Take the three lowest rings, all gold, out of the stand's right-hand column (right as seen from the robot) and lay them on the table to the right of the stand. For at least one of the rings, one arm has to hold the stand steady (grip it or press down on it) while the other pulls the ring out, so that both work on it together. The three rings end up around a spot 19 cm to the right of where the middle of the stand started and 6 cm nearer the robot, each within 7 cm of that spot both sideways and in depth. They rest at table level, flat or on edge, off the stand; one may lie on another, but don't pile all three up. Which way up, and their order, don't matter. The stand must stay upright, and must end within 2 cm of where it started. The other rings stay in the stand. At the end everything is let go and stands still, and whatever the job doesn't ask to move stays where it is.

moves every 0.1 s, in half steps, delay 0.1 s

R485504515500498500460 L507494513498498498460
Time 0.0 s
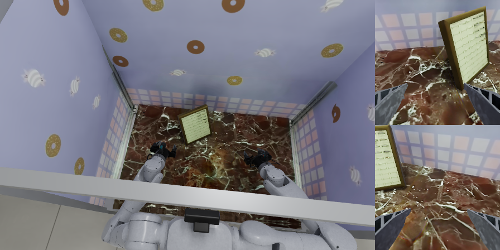C564 R593788349485558580598500519078e632716233 L475788358520558579597501475079e422771244

R469506533502496500460 L515488527496498496460
R454506549504496502464 L522480538497496494460e513506555
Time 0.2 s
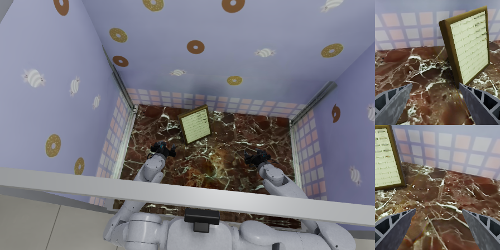C564 R591789350484559579598500520055e632718235 L475788360520559578597500475056e424771246

R449508555504494504483 L522480542495494492460e512500561
R449508555504494504494 L520480542495496494466
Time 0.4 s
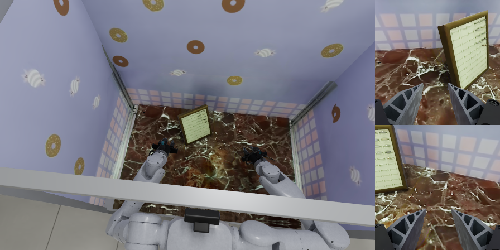C564 R587790355483558580598500521032e631723239 L478786363520560577597497477026e426772251

R447506553504494502500 L523478546495496494484
R445506556504494502500 L529478547495496492500
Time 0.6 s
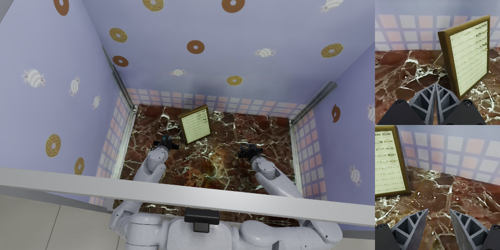C564 R582791360481557580597500523029e629729243 L479784368520561576598495479000e428773257

R445508558504494504500 L531474549495496492500e523490568
R465506535 L519484530e496482547
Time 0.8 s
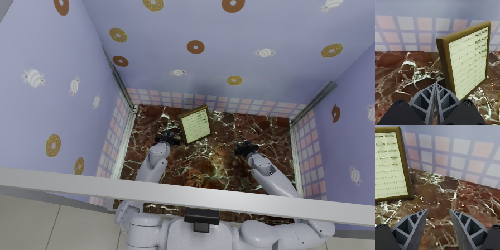C564 R577792366479556580597500525029e627734248 L482782372520563575598491481000e432773263

R463506534502496502500 L513482533498498498500
R458508546502496500500 L518484540494496497500
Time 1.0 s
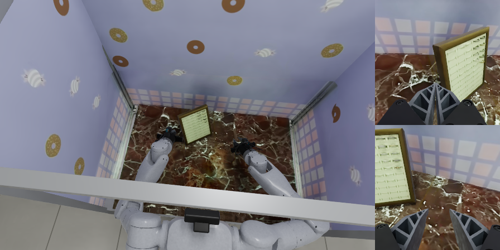C564 R574793369478555581596500526029e625737251 L484780375520563575598490482000e433772268

R443508556504494502500 L529474549495494492500e524482562
R461504536504496502500 L519482530497498494500e498478542
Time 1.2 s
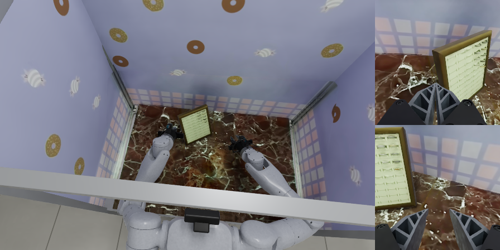C564 R570794374477554581596500528029e623740255 L486779380520565574598488484000e435771273

R463506534502496502500 L517486531498498496500
R458508546502494502500 L518488542496494496500
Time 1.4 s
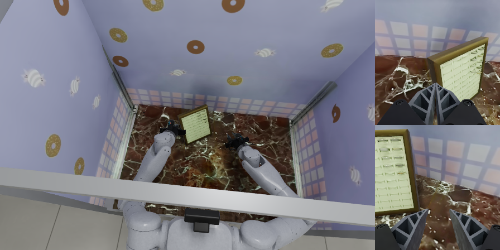C564 R566795378475553581596500529029e620743259 L488777383521565573598486485000e436769277

R445508554502492504500 L531482549493496493500e520470558
R463504534 L521488530495498494500e494466541
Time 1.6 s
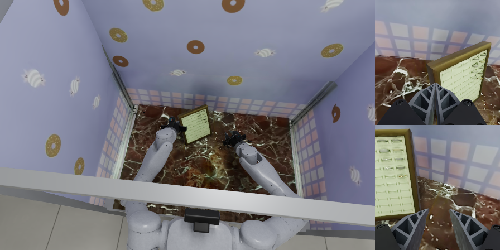C564 R562796382473552581595500531029e617745263 L491776387521566572598483487000e439767282

R461504532502496500500 L513490533498496498500
R454510543504496500500 L524496540494496497500
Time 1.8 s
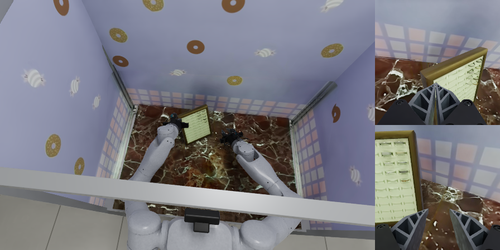C564 R559796385472552581595501533029e615747266 L493774390522566572597481488000e438765285

R438510548504494502500 L537492547493496495500e521462550
R459504530 L523494530e495464537
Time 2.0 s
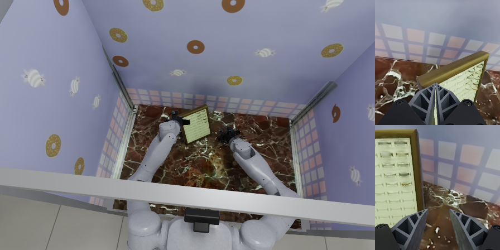C564 R555797389471551581594500534029e611748270 L494775393521568570597480490000e441763289

R454500523502496502500 L515500527498496498500
R450504523502496502500 L519506528496496496500
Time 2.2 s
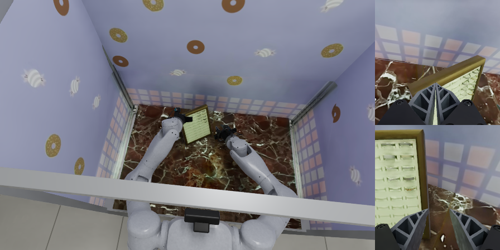C564 R550798392470550581594500535029e608750273 L498774397522568570597478491000e441759293

R442506522502494502500 L527504526496498496500e511472527
R454504519 L520502522498498496500e502470526
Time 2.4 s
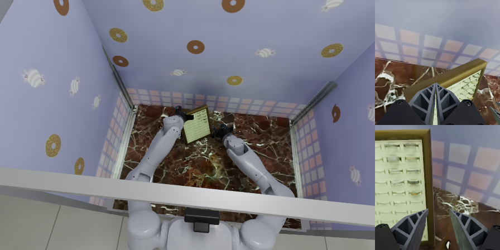C564 R544799395468550581593500537029e604751276 L501775400522569569597476493000e444757296

R471500511 L506500516
R476500506502498502500 L505502512498498500500
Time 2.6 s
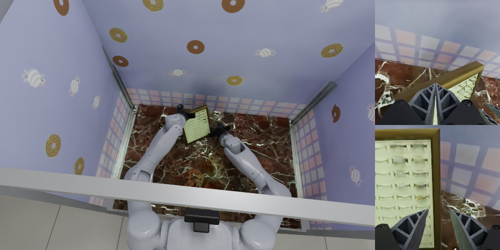C564 R540799396467549581593500538029e601751278 L502775402522569568597475494000e444754298

R478502504 L509502509
R478502502502498500500 L511502509498498498500e497482512
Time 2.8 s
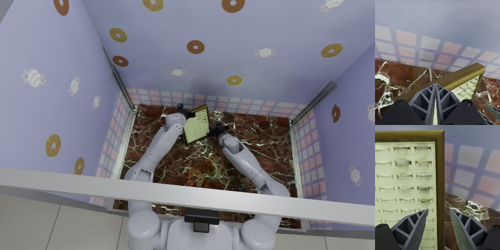C564 R538799397466548581592500538029e600752279 L503775403522570568597475494000e444753299

R480500502 L507502507e493480511
R486500503 L499502508
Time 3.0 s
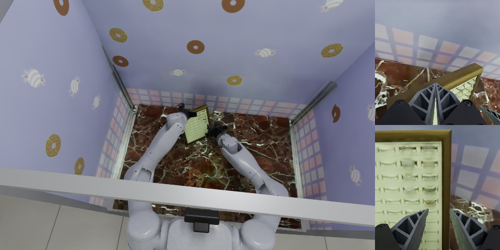C564 R536800397466548581592500539029e599752280 L504775404522570568596474495000e445752300

R486500503500498500500 L503502506
R488500503 L505502506
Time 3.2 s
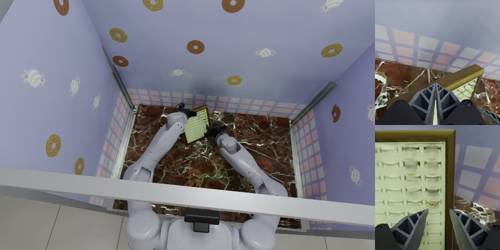C564 R535800397466548581592500539029e598752280 L504775404522570568597474495000e444751301

R486500501 L507500505500500498500
R488500501 L505502506e495486507
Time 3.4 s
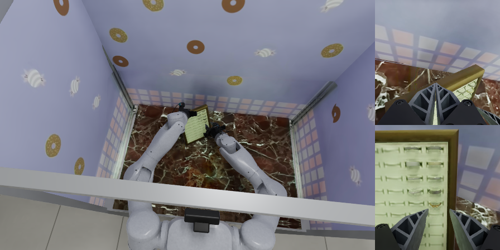C564 R533800397465548580592500540029e597753281 L505776405522570568596474495000e445750301

R494500501 L502502504e495488507
L494500503
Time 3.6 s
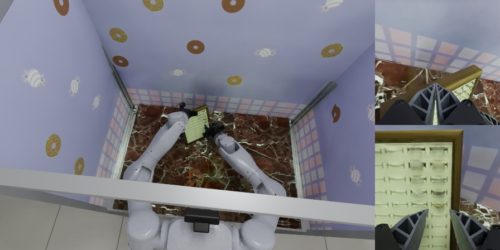C564 R532800397465548580592500540029e597753281 L506776405523570568596473495000e444750301

L496500502
hold
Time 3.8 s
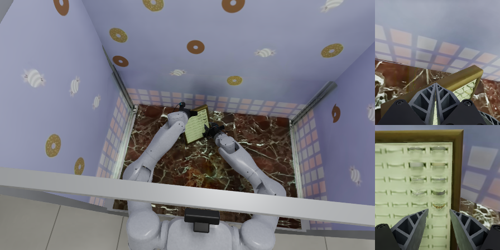C564 R532800397465548580592500540029e597753281 L505776405523570568596473495000e444749302

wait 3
R497504508 L500510498
R493508515 L500518498
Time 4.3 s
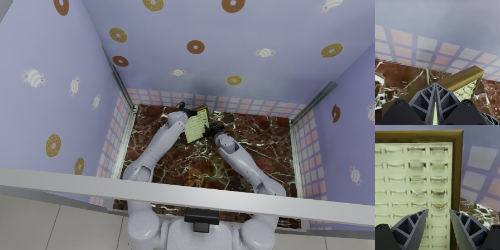C564 R532800398465548580592500540029e596753281 L505776406523570568596473495000e444749302

R489508515 L500522498
R489506515 L498520498
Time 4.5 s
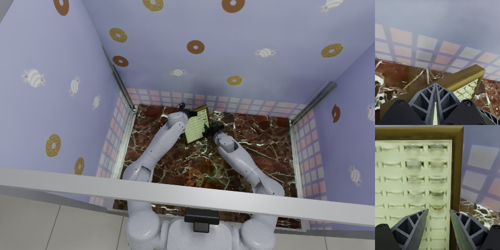C564 R532801399466548580592500539029e595753282 L505777405523570568596473495000e444750301

R493504511 L498516498
R495502507 L498516498
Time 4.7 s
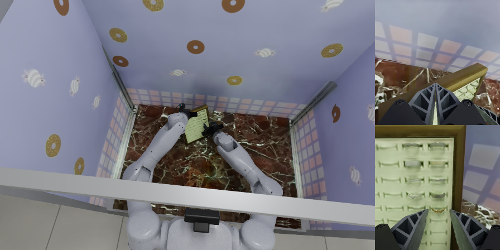C564 R531802400465548580592500540029e593753283 L505779405523570568596473495000e444750301

R496502504502498502482 L500510500
R498500502502498502482 L500506500
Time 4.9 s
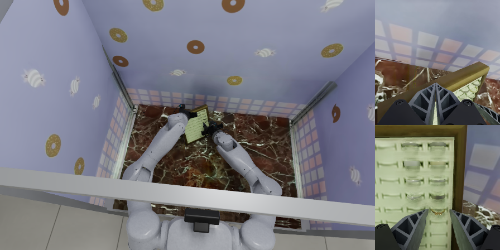C564 R531802401465548581592500540025e593753284 L505780405523570568596473495000e444750301

R500500500500500500491
R500500500500500500493
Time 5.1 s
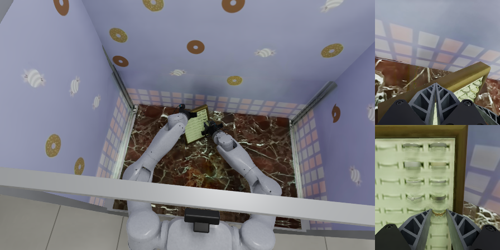C564 R531802401465547581592500540018e592753284 L505780406522570568596473496000e444750301

R500500500500500500493
R500500500500500500493
R501498494
R503494490
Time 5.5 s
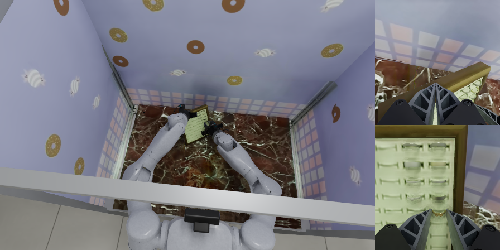C564 R531802401465547581592500540018e592753284 L505780406522570568596473496000e444750301

R507494487
R507494487
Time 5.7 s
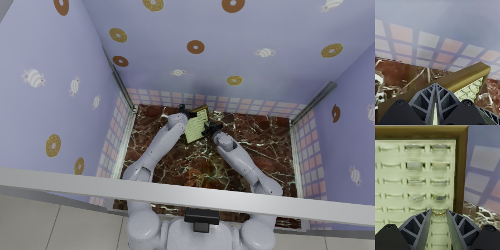C564 R531801400465547581591500540018e594753283 L505780406522570568596473496000e444750301

R509494489 Le494490505
R509494489 Le492490505
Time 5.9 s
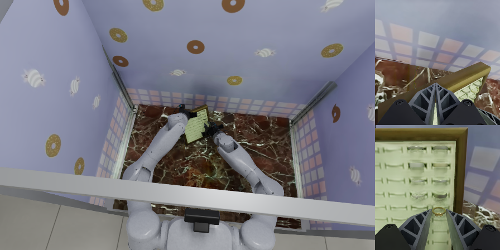C564 R531800399464547581591500541018e595753282 L505780406523570568596473496000e444750301

R509496489 L496502498
R507500493 L496502500
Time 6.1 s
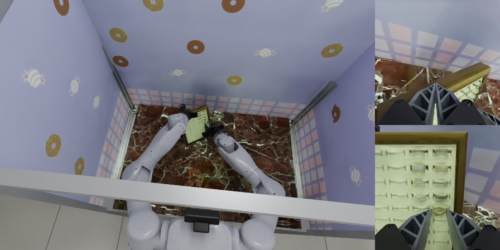C564 R531799398464547581591500541018e596753282 L506780405523570568596473495000e443749301

R506502497 L496502500
R504502498
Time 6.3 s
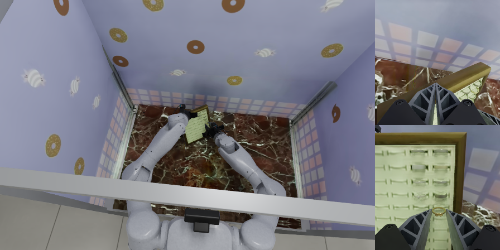C564 R532799398464547581591500540018e597753281 L505780405523570568596473495000e443749301

R504502498
R504502500
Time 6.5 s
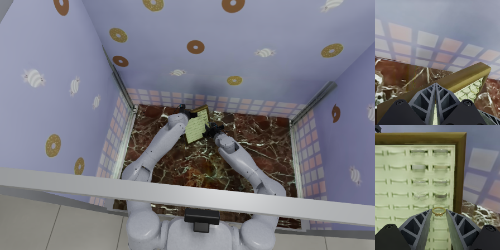C564 R532799397464547581591500540018e597753281 L505780405523570568596473495000e443749301

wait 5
R521510492496502498490
R541518486494504499490
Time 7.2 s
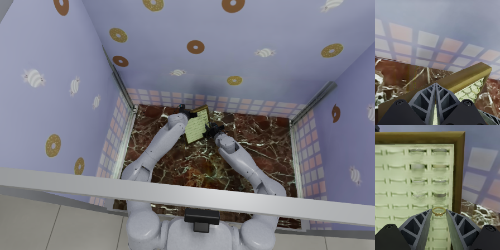C564 R533800397465548580592500540018e597753281 L505780405523570568596473495000e443749301

R556524479494504497490
R560530474492504497490
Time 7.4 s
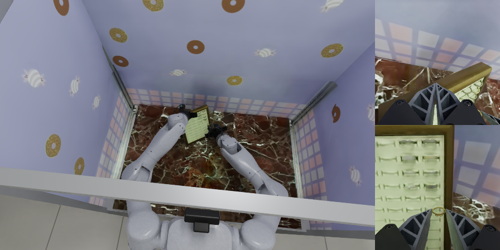C564 R538802396467550580592500538018e600752279 L505780405523570568596473495000e443749301

R560532472492504497504
R557532470492504497500
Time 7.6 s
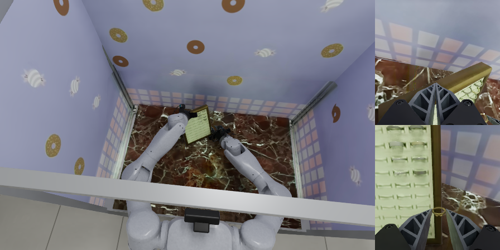C564 R544805393469553579593500537018e603752276 L505780405523570568596473495000e443749301

R555534467490504497490
R557536466490504497490
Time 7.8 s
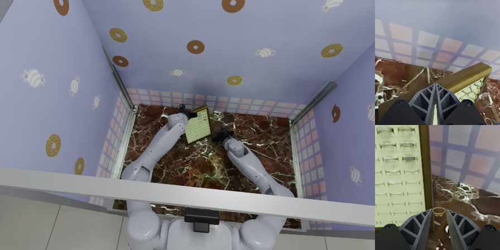C564 R550808390470556578594500535018e605751274 L505781405523570568596473495000e443749301

R536522478496502496504
R534526477496502496500
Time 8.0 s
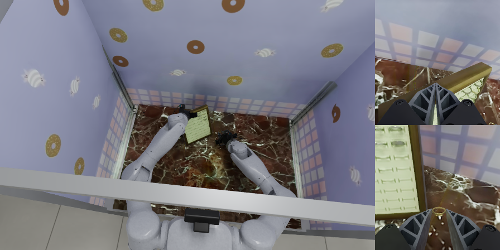C564 R555812387472558576594500534018e608751272 L505781405523570568596473495000e443749301

R539534470494504499490
R553542465490506497490
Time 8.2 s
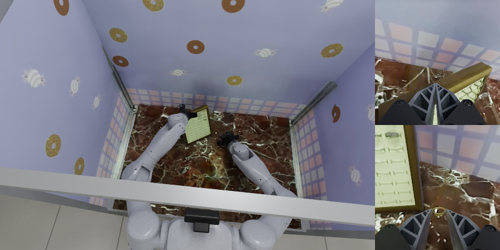C564 R558814385474560576594500533018e609751270 L505781405523570568596473495000e443749301

R532528477494502497490
R521530484496502498504
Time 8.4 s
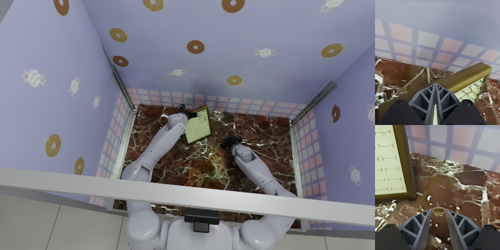C564 R563818382476563574595500531018e611751268 L505781405523570568596473495000e443749301

R519538484494502499500
R521542484494502499490
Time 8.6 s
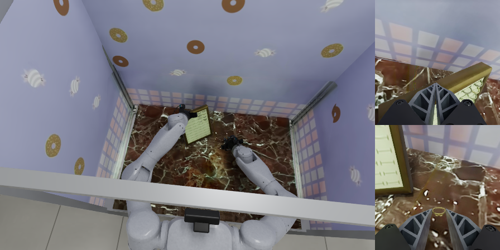C564 R566821380477564573595500530018e611751267 L505781405523570568596473495000e443749301

R515532489496502498490
R509526491
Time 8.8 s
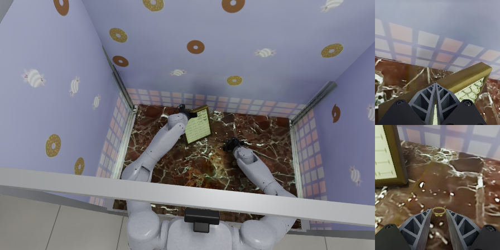C564 R568825379478566572596500529018e611751267 L505781405523570568596473495000e443749301

R499522494498500500504
R496520496
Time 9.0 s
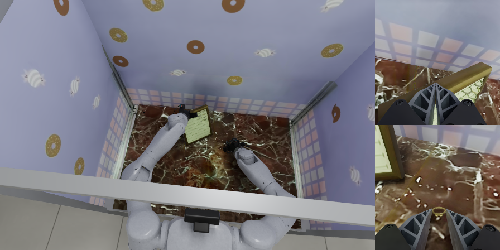C564 R569827378479566572596500528018e611752266 L505781405523570568596473495000e443749301

R492516499500498500490
R492514501
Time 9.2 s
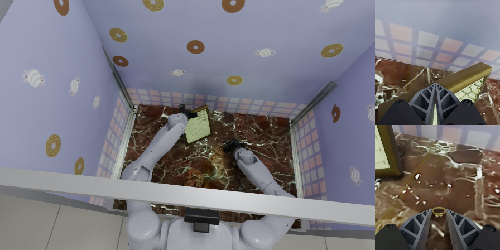C564 R570829378479567572596500528018e610752267 L505781405523570568596473495000e443749301

R492514501500498500504
R494514499
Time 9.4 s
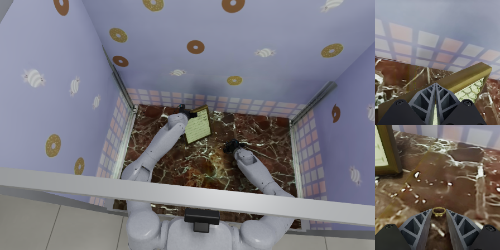C564 R570830378479567572596499528018e610753267 L505781405523570568596473495000e443749301

R494510499498500500490
R494508499498500500514
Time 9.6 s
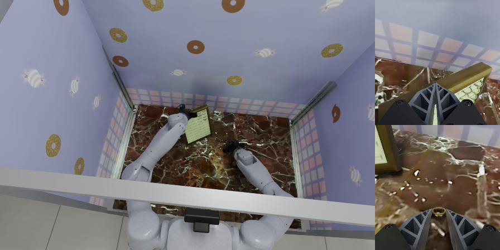C564 R570831378479567572596499528018e609753267 L505781405523570568596473495000e443749301

R494504501500500502510
R494502501502498502506
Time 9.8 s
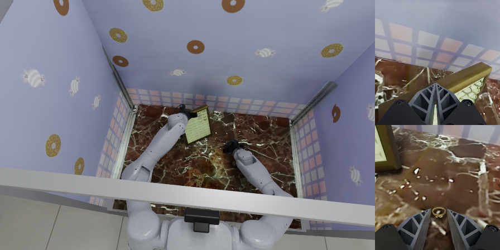C564 R569832378479567571596500528025e609753267 L505781405523570568596473495000e443749301

R494500501
R494500501
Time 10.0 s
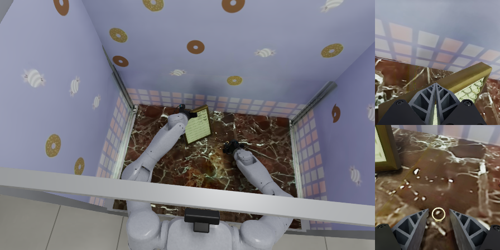C564 R569832378479567571596500528028e609753267 L505781405523570568596473495000e443749301

R494500501
R494500501
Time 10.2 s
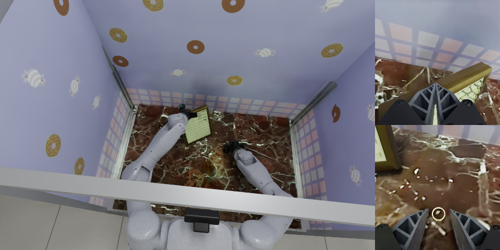C564 R569833378479567571596500529028e609753267 L505781405523570568596473495000e443749301

R496500500
hold
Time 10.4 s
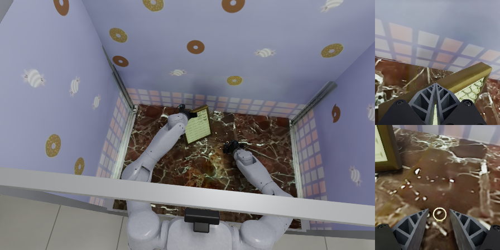C564 R569833378479567571596500529028e609754267 L505781405523570568596473495000e443749301

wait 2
R500480498
R500460496
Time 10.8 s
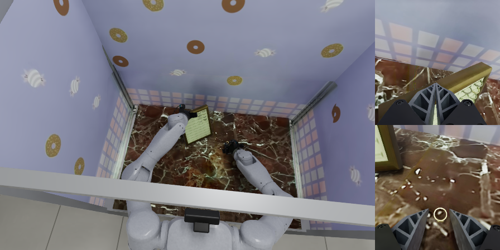C564 R568832378478567571596500529028e609753267 L505781405523570568596473495000e443749301

R487434507506498501500
R472420519510496503500
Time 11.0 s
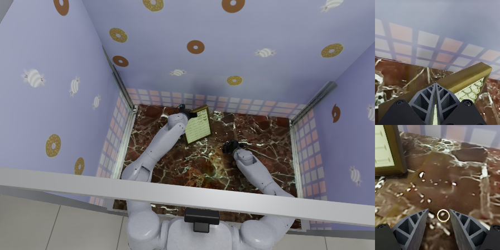C564 R567828377478566571595500530028e610752266 L505781405523570568596473495000e443749301

R447426531513494505500
R434436543513494505500
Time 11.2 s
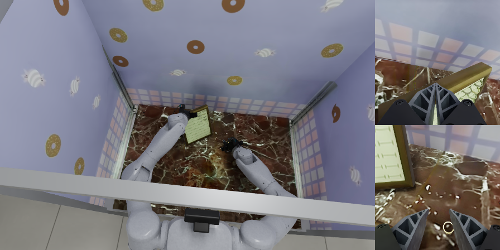C564 R564820379475563573595500531028e611751267 L505781405523570568596473495000e443749301

R428448541510494503500
R435454538510496503500
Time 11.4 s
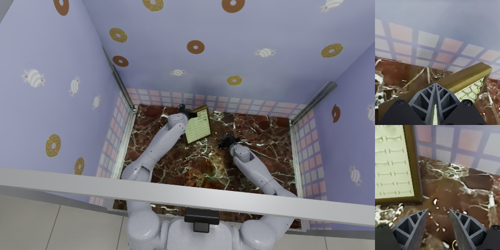C564 R557815383473560575594500534028e609751269 L505781405523570568596473495000e443749301

R445464535508496503500
R438458540510496503500
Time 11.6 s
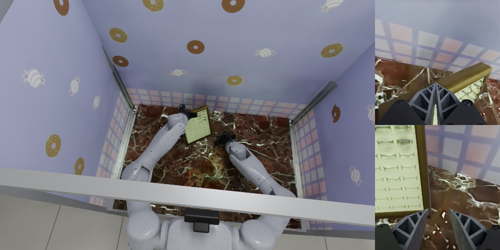C564 R551811387471557577594500535028e607751272 L505781405523570568596473495000e443749301

R426446545513494505500
R424440545513494505500
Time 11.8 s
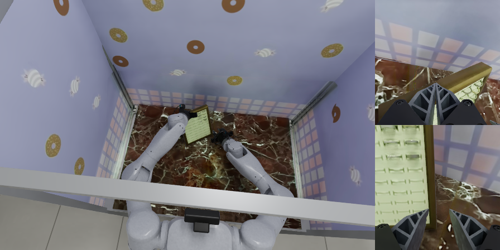C564 R547808390470555578593500536028e604752275 L505781405523570568596473495000e443749301

R434442543511494505500
R451450533508496503500
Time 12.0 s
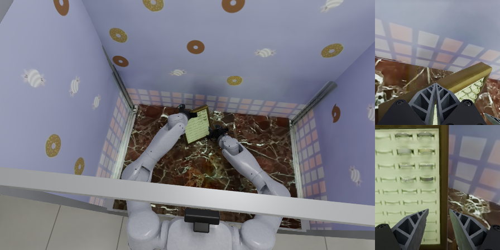C564 R537801395467551580592500539028e600752279 L505781405523570568596473495000e443749301

R464460526506498501500
R483478514
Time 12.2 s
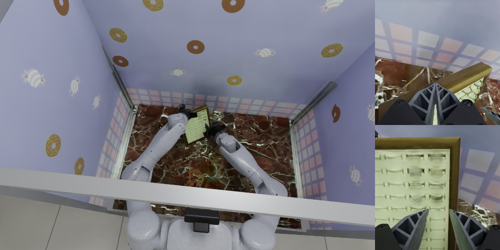C564 R533797398465548580592500540028e597751282 L505781405523570568596473496000e443749301

R495490507
R502498502
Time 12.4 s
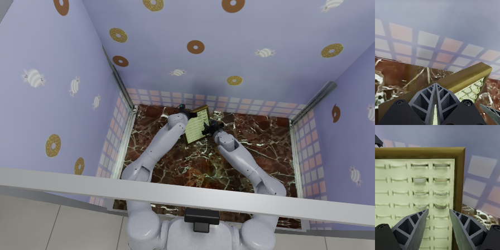C564 R531795399465547581592500540028e596751283 L505781405523570568596473496000e443749301

R502498502
R502498502
R502498502
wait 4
R501504506
R499508512
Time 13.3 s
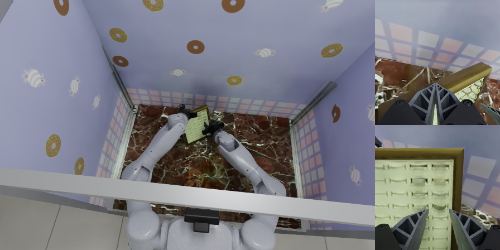C564 R531795400465547581592500540028e596751283 L505781405523570568596473496000e443749301

R493510515
R489510513
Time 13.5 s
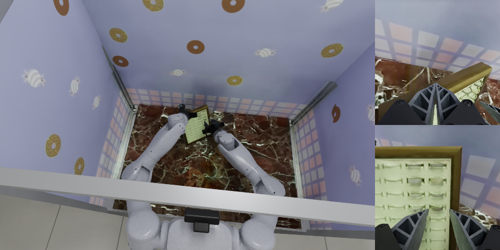C564 R532796401466548581592499539028e595751284 L505781405523570568596473496000e443749301

R491506509
R493504507
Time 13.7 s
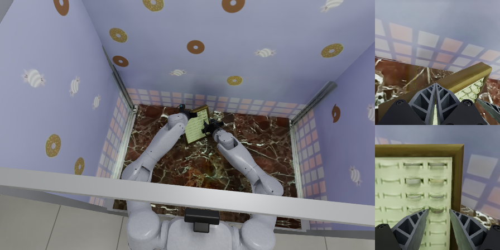C564 R531797402466548581592499539028e594751285 L505781405523570568596473496000e443749301

R496502504500498500483
R496500500500498500483
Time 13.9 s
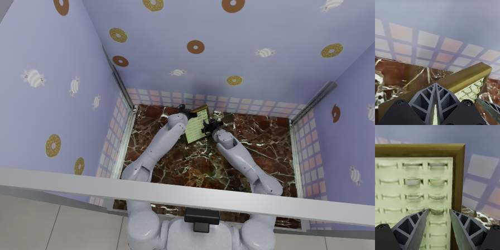C564 R531797403466548581592499539028e593751285 L505781405523570568596473496000e443749301

R498500500500500500491
R500500500500500500493
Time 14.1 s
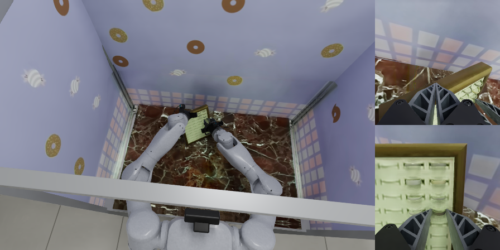C564 R530797403465548581592499540019e593751285 L505781405523570568596473496000e443749301

R500500500500500502493
R500500500500500502493
R501498494
R503496490
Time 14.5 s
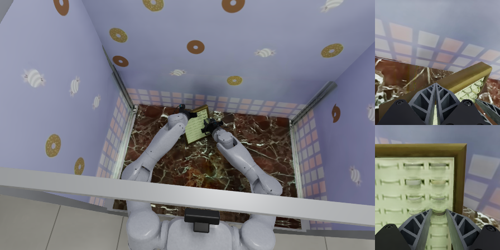C564 R530797403465547581592500540019e593751285 L505781405522570568596473496000e443749301

R505494487
R507492489
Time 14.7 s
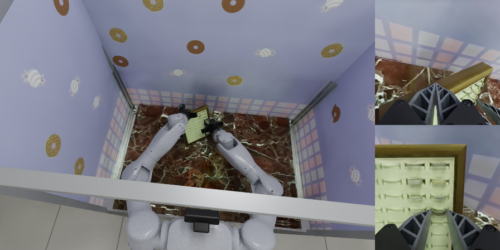C564 R530797402465547581592500540019e594751284 L505781405522570568596474496000e443749301

R507492489
R507494489
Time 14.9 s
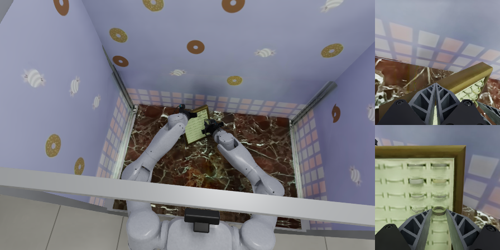C564 R531796401465547581592500540019e595751284 L505781405522570568596474496000e443749301

R507494489
R507502491
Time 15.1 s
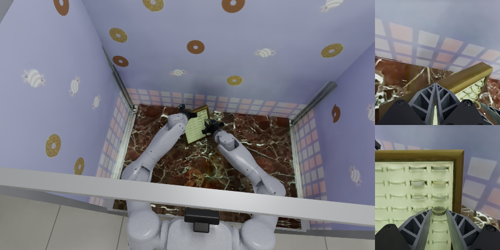C564 R531795400465547581592500540019e596751283 L505781405522570568596474496000e443749301

R504504496
R502504498
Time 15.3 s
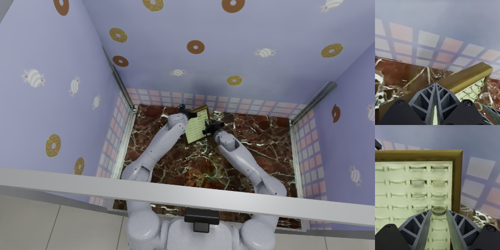C564 R531794399465547581592500540019e597751283 L505781405522570568596474496000e443749301

R502504498
R502504498
R502504498
hold
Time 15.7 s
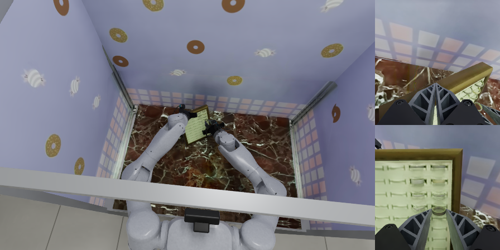C564 R532795399465547581592500540019e597751283 L505781405522570568596474496000e443749301

hold
hold
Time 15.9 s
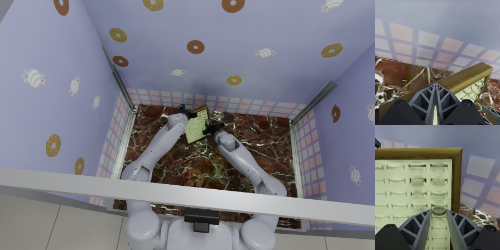C564 R532795399465547581592500540019e597751282 L505781405522570568596473496000e443749301

hold
R519508492496502498490
R541516486494502497490
R556528479494504497490
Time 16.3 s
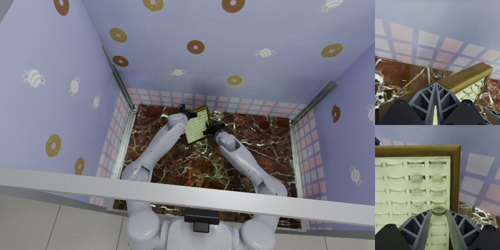C564 R534796398465549580592500540018e598751281 L505781405522570568596473496000e443749301

R558536472492506497490
R553538471490506497490
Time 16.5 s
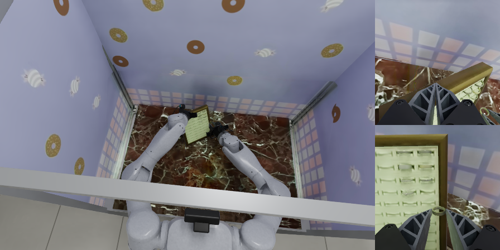C564 R539799396467551579592500538018e601750279 L505781405522570568596473496000e443749301

R549540469491504495490
R547546465491504495490
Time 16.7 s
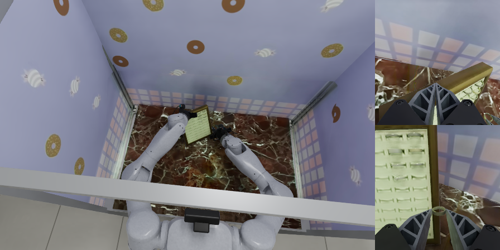C564 R544803393469554578593501536018e604751277 L505781405522570568596473496000e443749301

R547552461489506495490
R530532475494504499490
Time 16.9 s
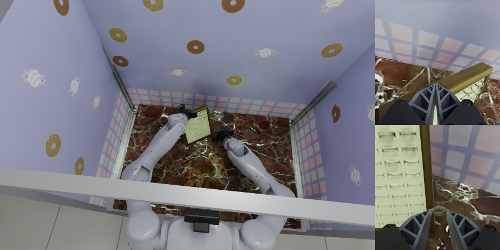C564 R549807390471557577594500535018e606751274 L505781405522570568596473496000e443749301

R526534475494502499490
R529546469492504497490
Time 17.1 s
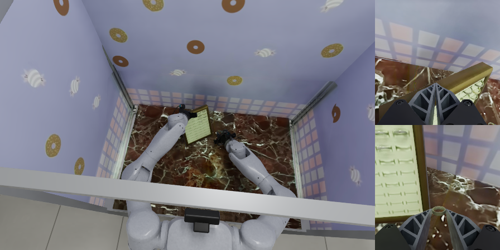C564 R552810387473559576594500533018e607751272 L505781405522570568596473496000e443749301

R537558462489504495490
R522536476494502499490
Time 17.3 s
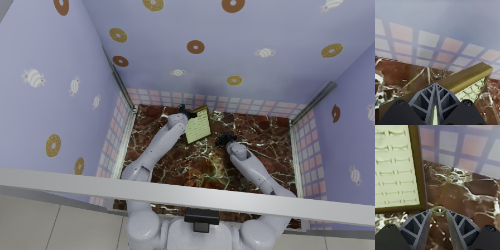C564 R555815384475562575595500532018e608751271 L505781405522570568596473496000e443749301

R517534484496502498490
R515542487494504499490
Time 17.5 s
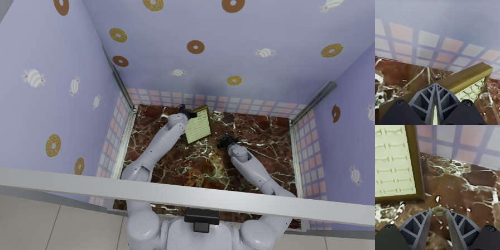C564 R557819382476563574595500531018e609752269 L505781405522570568596473496000e443749301

R515546485494504497490
R507536487
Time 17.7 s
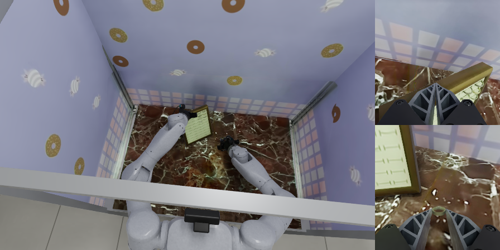C564 R560823380478565573596500530018e608752269 L505781405522570568596473496000e443749301

R505528491496500498490
R501524494
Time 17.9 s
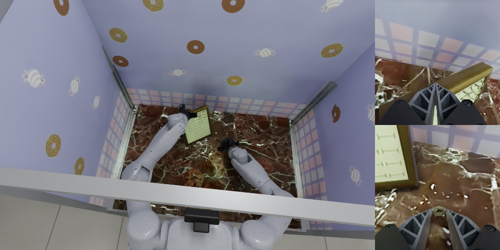C564 R561826379479566572596500529018e608753269 L505781405522570568596473496000e443749301

R498518500
R496516500
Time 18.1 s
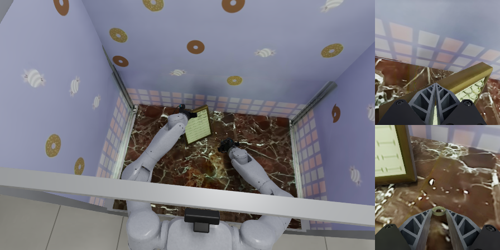C564 R561828379479567571596500529018e608753269 L505781405522570568596473496000e443749301

R496516498
R496516498
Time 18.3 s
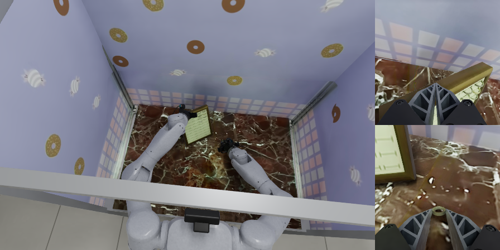C564 R561829379479567571596500529018e607754269 L505781405522570568596473496000e443749301

R496516498
R496512498
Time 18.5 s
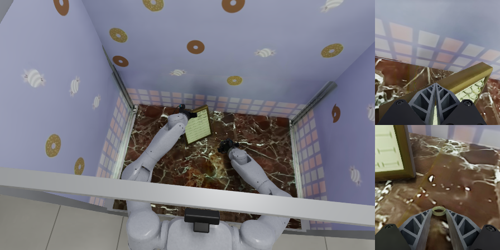C564 R561831379479567571596500529018e606754269 L505781405522570568596473496000e443749301

R496508498500500500514
R496506500500500500510
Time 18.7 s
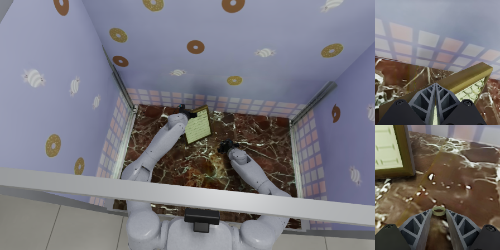C564 R561832379479567571596500529020e606755269 L505781405522570568596473496000e443749301

R496504500500500500506
hold
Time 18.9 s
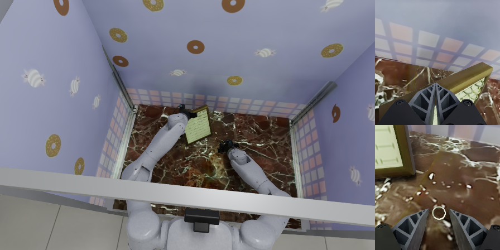C564 R561832379479567571596500529028e606755269 L505781405522570568596473496000e443749301

hold
hold
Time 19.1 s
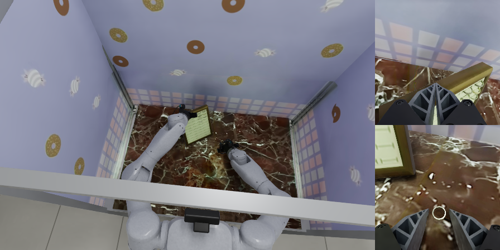C564 R561832379479567571596500529028e606755269 L505781405522570568596473496000e443749301

hold
hold
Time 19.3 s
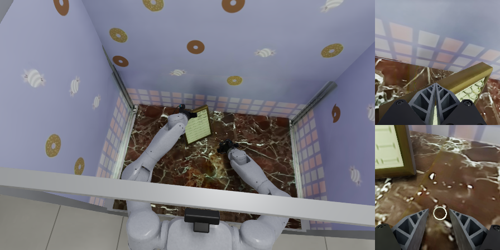C564 R560832379479567571596500529028e606755269 L505781405522570568596473496000e443749301

hold
R500476498
R498452496502498502500
R481420514508496503500
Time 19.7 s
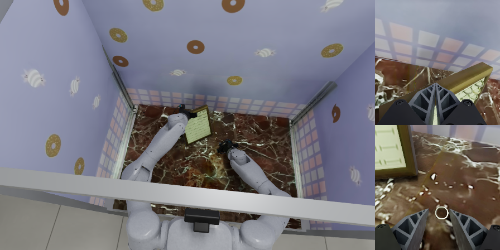C564 R560830378478567571596500529028e607754269 L505781405522570568596473496000e443749301

R469406531512494503500
R444404548515492507500
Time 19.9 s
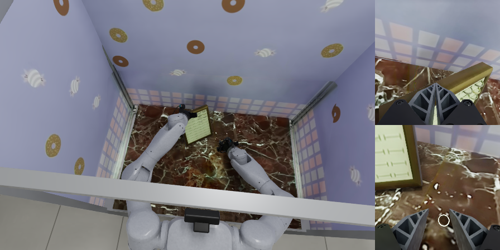C564 R557822379477565573595500531028e608753269 L505781405522570568596473496000e443749301

R437412558515494507500
R426416561515492507500
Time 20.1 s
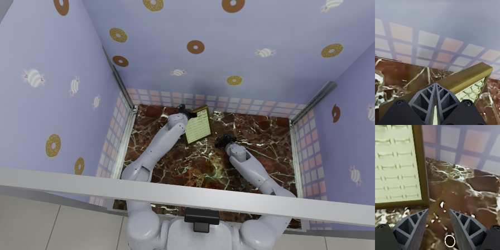C564 R552814384474560575594500533028e607752271 L505781405522570568596473496000e443749301

R424418564517492504500
R427420559515492505500
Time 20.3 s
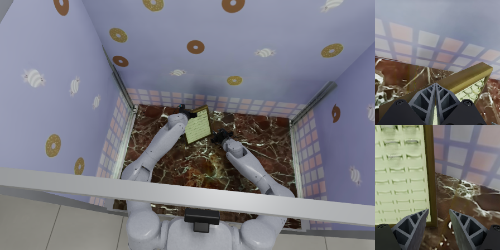C564 R545806390471556577594500535028e604751276 L505781405522570568596473496000e443749301

R427420555515492507500
R444432544511494505500
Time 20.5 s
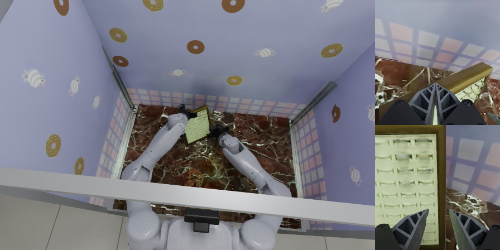C564 R538799396468552579593500538028e600751280 L505781405522570568596473496000e443749301

R455448530506496503500
R477470516
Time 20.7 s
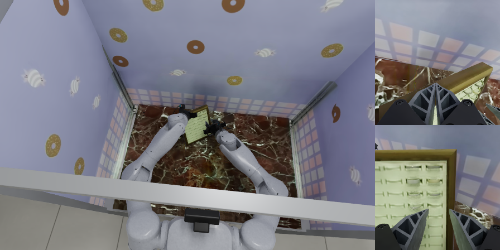C564 R533793400466549580592500539028e598750283 L505781405522570568596473496000e443749301

R491486507
R500496502
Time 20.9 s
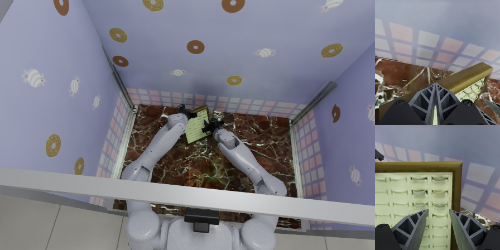C564 R531791401465548581592500540028e596749284 L505781405522570568596473496000e443749301

hold
R500496502
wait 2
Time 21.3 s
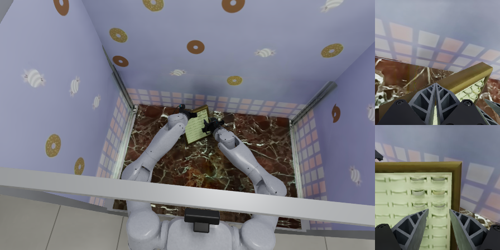C564 R531791401465548581592500540028e596749284 L505781405522570568596473496000e443749301

hold
hold
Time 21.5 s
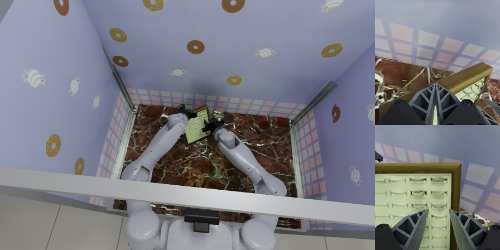C564 R531790401465548581592500540028e596749284 L505781405522570568596473496000e443749301

hold
R497504506
R493510515
R492510517
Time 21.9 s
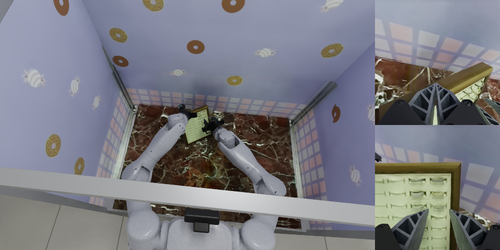C564 R531791402465548581592500540028e595749285 L505781405522570568596473496000e443749301

R491508515
R493506511
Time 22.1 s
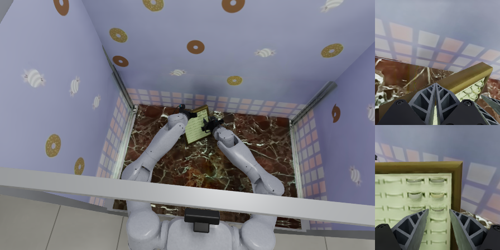C564 R530792404465548580592500540028e594749286 L505781405522570568596473496000e443749301

R495504507
R496502502502498500483
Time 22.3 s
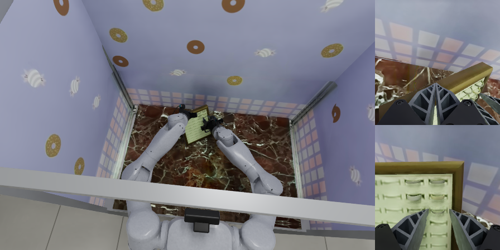C564 R529792405465548580592500540028e593749287 L505781405522570568596473496000e443749301

R498500500502498500483
R500502500500500498491
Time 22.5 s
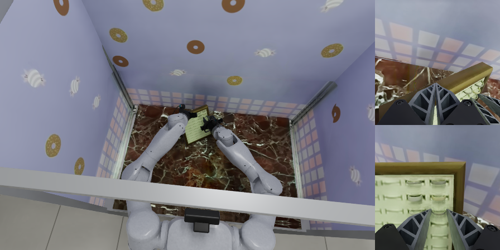C564 R529792405464547581592500540019e592749287 L505781405522570568596473496000e443749301

R500502500500500498493
R500502500500500500493
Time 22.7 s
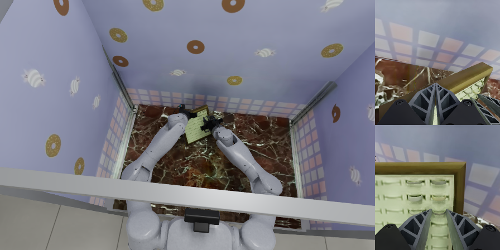C564 R529792405464548580591500540019e592749287 L505781405522570568596473496000e443749301

R500502500500500500493
R504498496
R505496489
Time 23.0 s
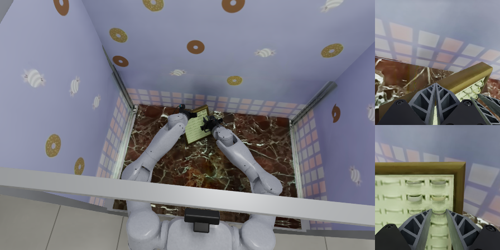C564 R529792405465548581591500540019e592749287 L505781405522570568596473496000e443749301

R507494487
R507494487
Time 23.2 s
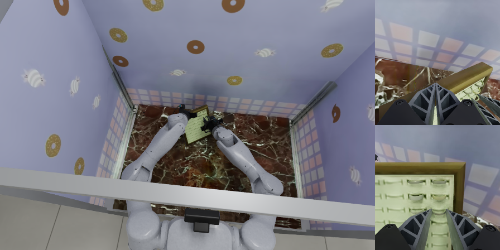C564 R529792404464548580591500541019e593749286 L505781405522570568596473496000e443749301

R509494489
R509496489
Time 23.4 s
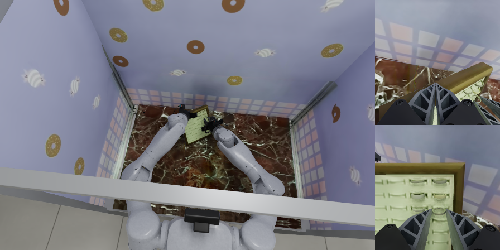C564 R529791403464547580591500541019e595749286 L505781405522570568596473496000e443749301

R509496489
R505498493
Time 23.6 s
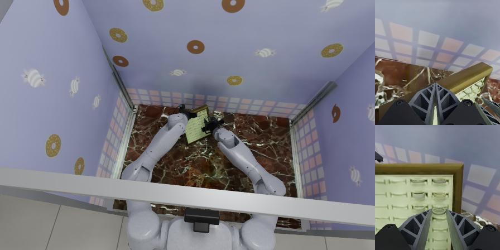C564 R530790402464547581591500541019e596749285 L505781405522570568596473496000e443749301

R504500498
hold
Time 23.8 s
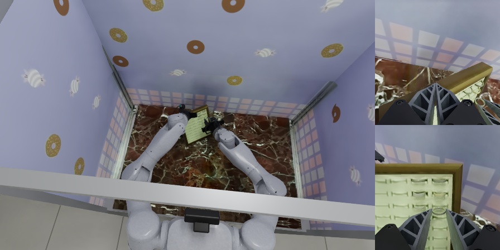C564 R530790401464547581591500541019e596749284 L505781405522570568596473496000e443749301

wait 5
R522508494498502498490 L503490508
R541516486494504499490 L506482516
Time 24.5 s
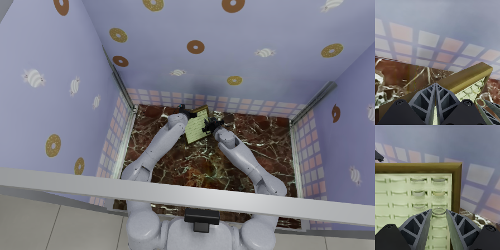C564 R531790401465548580591500540019e596749284 L505781405522570568596473496000e443749301

R554532477492504497490 L503466510
R553542471492504497490 L500456502
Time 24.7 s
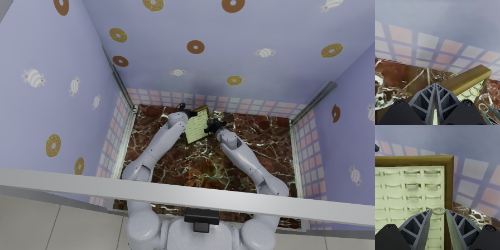C564 R536792399466550580592500539018e599749282 L505779407522571567596474496000e444748302

R547546467492504497490 L500450500
R537552464491504495490 L492452479502498500540
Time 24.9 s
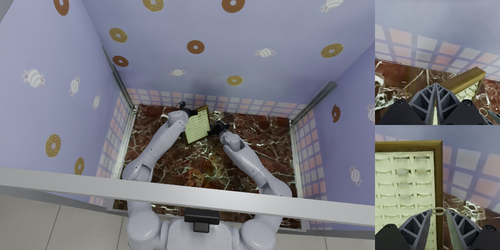C564 R541797396468553579593500538018e602749280 L506775406522571567596474496000e444747303

R530558461489506495490 L484456457502498500540
R526560457490506497490 L481462450502500500540
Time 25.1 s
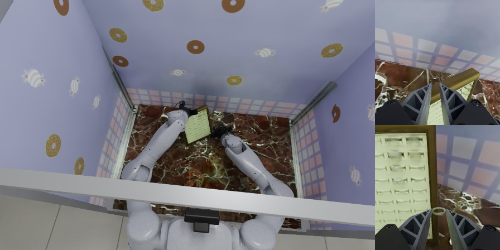C564 R544802393470556578593500536018e604750277 L505771403522571567596474496020e442747302

R515538472494502499490 L487476471500500500540
R516540474494502499490 L492484479500500500535e475492494
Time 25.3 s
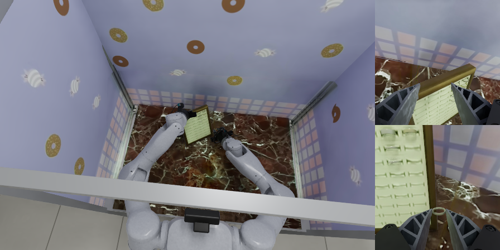C564 R546806390472558577594500534018e605751275 L503768399522571567596474496043e440748301

R517550470494504497490 L490486475502500500520e471494491
R520566460490506497490 L485482471502500502507
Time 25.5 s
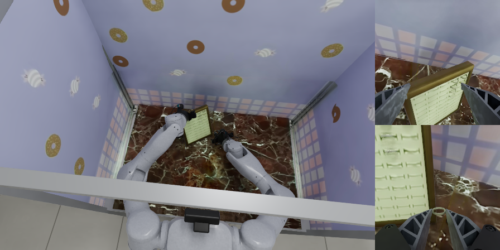C564 R548811387474560576594500533018e605752274 L503767396522571567596473496074e437748300

R511542473494502499490 L490492481
R508538483496502498490 L496494496
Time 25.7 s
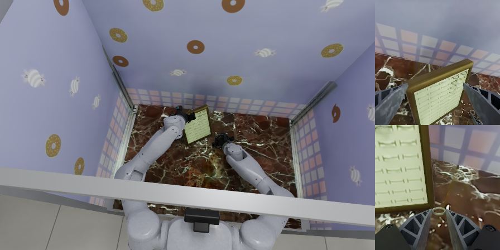C564 R550817383475563574595500531018e606753272 L502765393522571567596474496078e435747299

R507542487496502498490 L496496500
R505548485494502497490 L496496502
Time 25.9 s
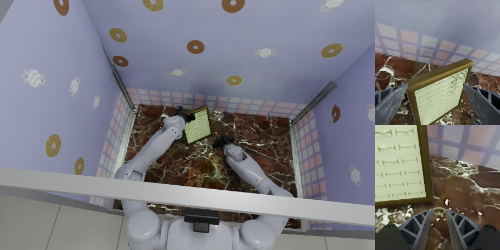C564 R551819382476563574595500531018e606753272 L501765393522571567596474496078e435748299

R503538488494502499490 L498496502
R501528490 L498496502e488490501
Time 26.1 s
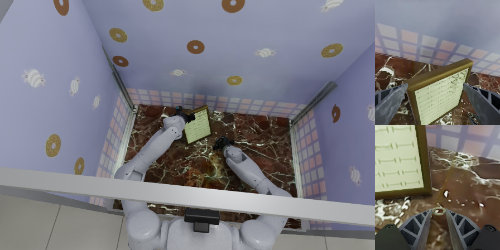C564 R552824381478565572595500530018e605754271 L501765393522571567596474496078e435748299

R499524494 Le488488501
R496522498 L496498502
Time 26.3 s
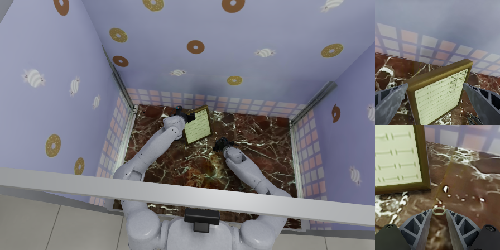C564 R553827380478566572596500529018e604755271 L501765393522571567596474496078e434747299

R494518501
R494514499498500498490
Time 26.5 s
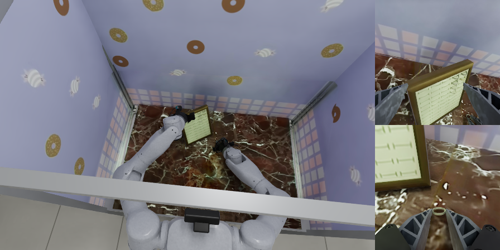C564 R553829380478566572596500529018e604756271 L501765393522571567596474496078e434746299

R496514498
R496514500
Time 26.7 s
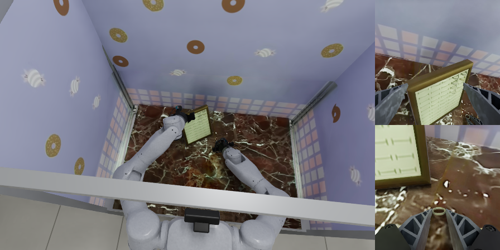C564 R553830380479567571596500529018e603756272 L501765393522571567596474496078e434746299

R496510500
R494508499500500502514
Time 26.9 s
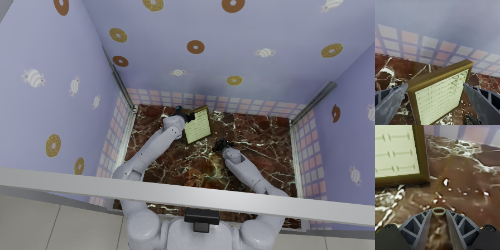C564 R553832380479567571596499528018e602756272 L501765393522571567596474496078e433746299

R496506500500500502510
R496504500500498500506
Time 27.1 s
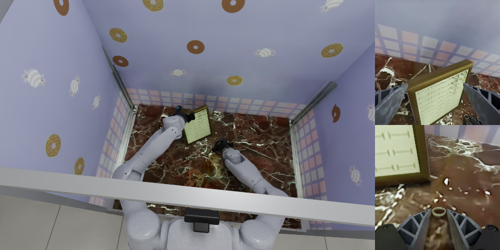C564 R553832380479567571596500528025e602757272 L501765393522571567596474496078e433746299

R496500500
R496498500
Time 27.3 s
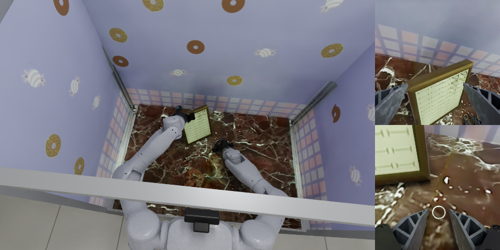C564 R553833379479567571596500528028e602757272 L501765393522571567596474496078e433746299

R496498502
R496498502
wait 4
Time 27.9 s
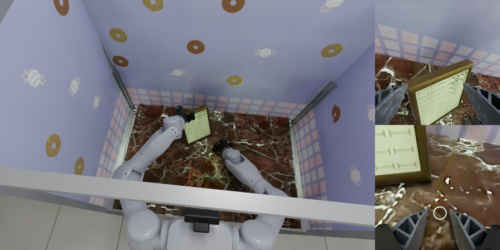C564 R552832380479567571596500529028e602757272 L501765393522571567596474496078e433746299

R505488489
R512476479
R524464461500502500540
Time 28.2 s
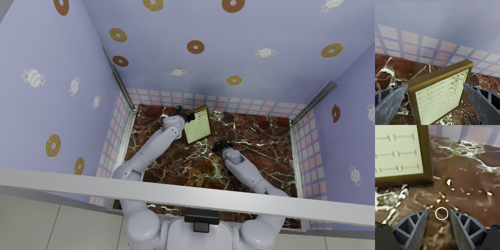C564 R552830379478567571596500529028e604756271 L501765393522571567596474496078e433746299

R531454451500502500540
R535448446500500498536
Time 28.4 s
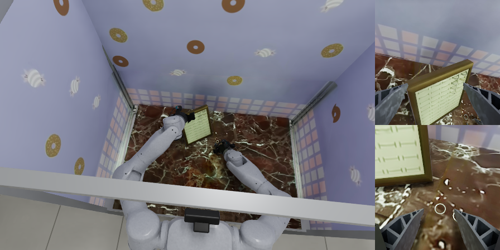C564 R554826375478566571596500529052e608754268 L501765393522571567596474496078e433746299

R539448446500500498517
R532458455498502500507
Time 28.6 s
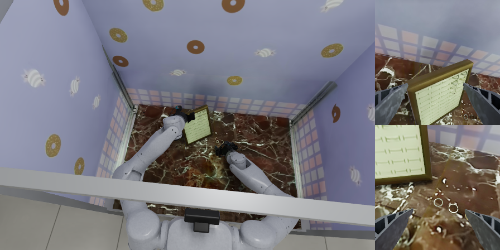C564 R556820369478566572596500529074e613751263 L501765393522571567596474496078e433746299

R529468463
R516484480
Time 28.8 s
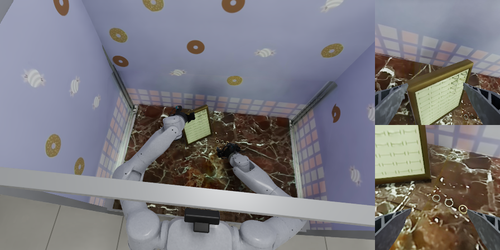C564 R559816365478567571596501529078e617748260 L501765393522571567596474496078e433746299

R509498491
R504502496
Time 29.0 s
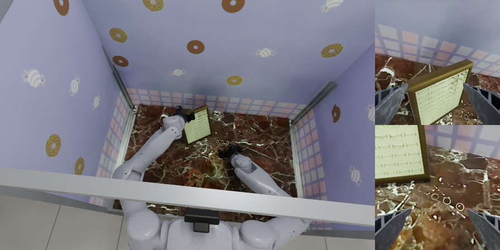C564 R560815364478567571596500529078e618746258 L501765393522571567596474496078e433746299

R504502496
R504502498
R504502498
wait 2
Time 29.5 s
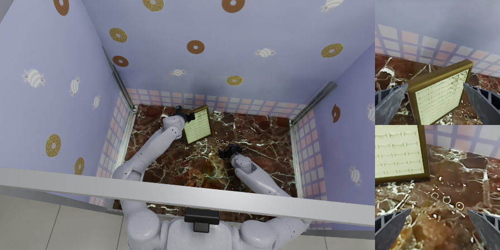C564 R561815364479567571596500529078e619746258 L501765393522571567596474496078e433746299

hold
hold
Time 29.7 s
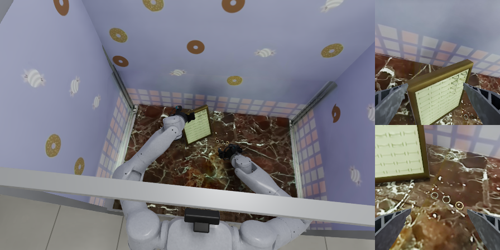C564 R561815364479567571596500529078e619746258 L501765393522571567596474496078e433746299

hold
hold
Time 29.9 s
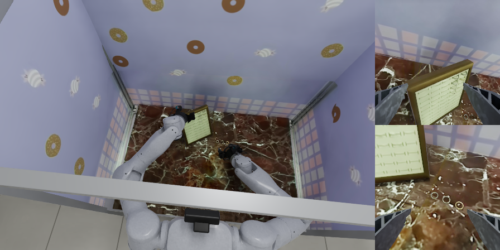C564 R561815364479567571596500528078e619746258 L501765393522571567596474496078e433746299

hold
hold
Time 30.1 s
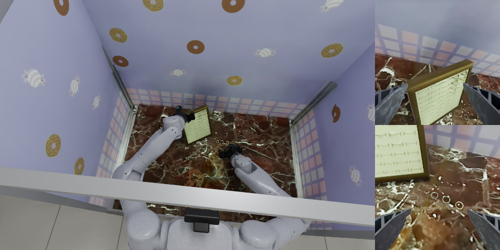C564 R561815364479567571596500528078e619746258 L501765393522571567596474496078e433746299

hold
hold
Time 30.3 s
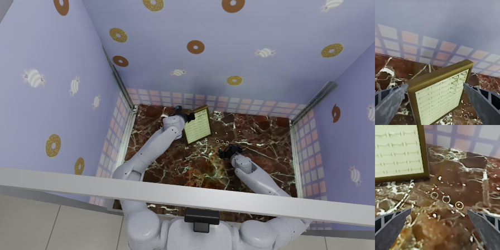C564 R561815364479567571596500528078e619746258 L501765393522571567596474496078e433746299

hold
hold
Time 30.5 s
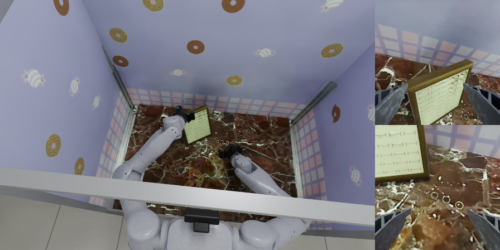C564 R561815364479567571596500528078e619746258 L501765393522571567596474496078e433746299

hold
hold
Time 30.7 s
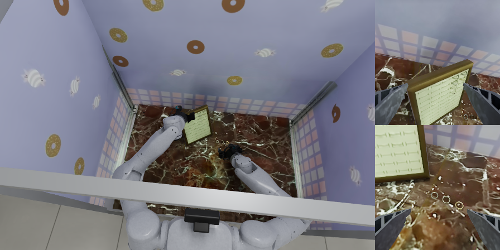C564 R561815364479567571596500528078e619746258 L501765393522571567596474496078e433746299

done
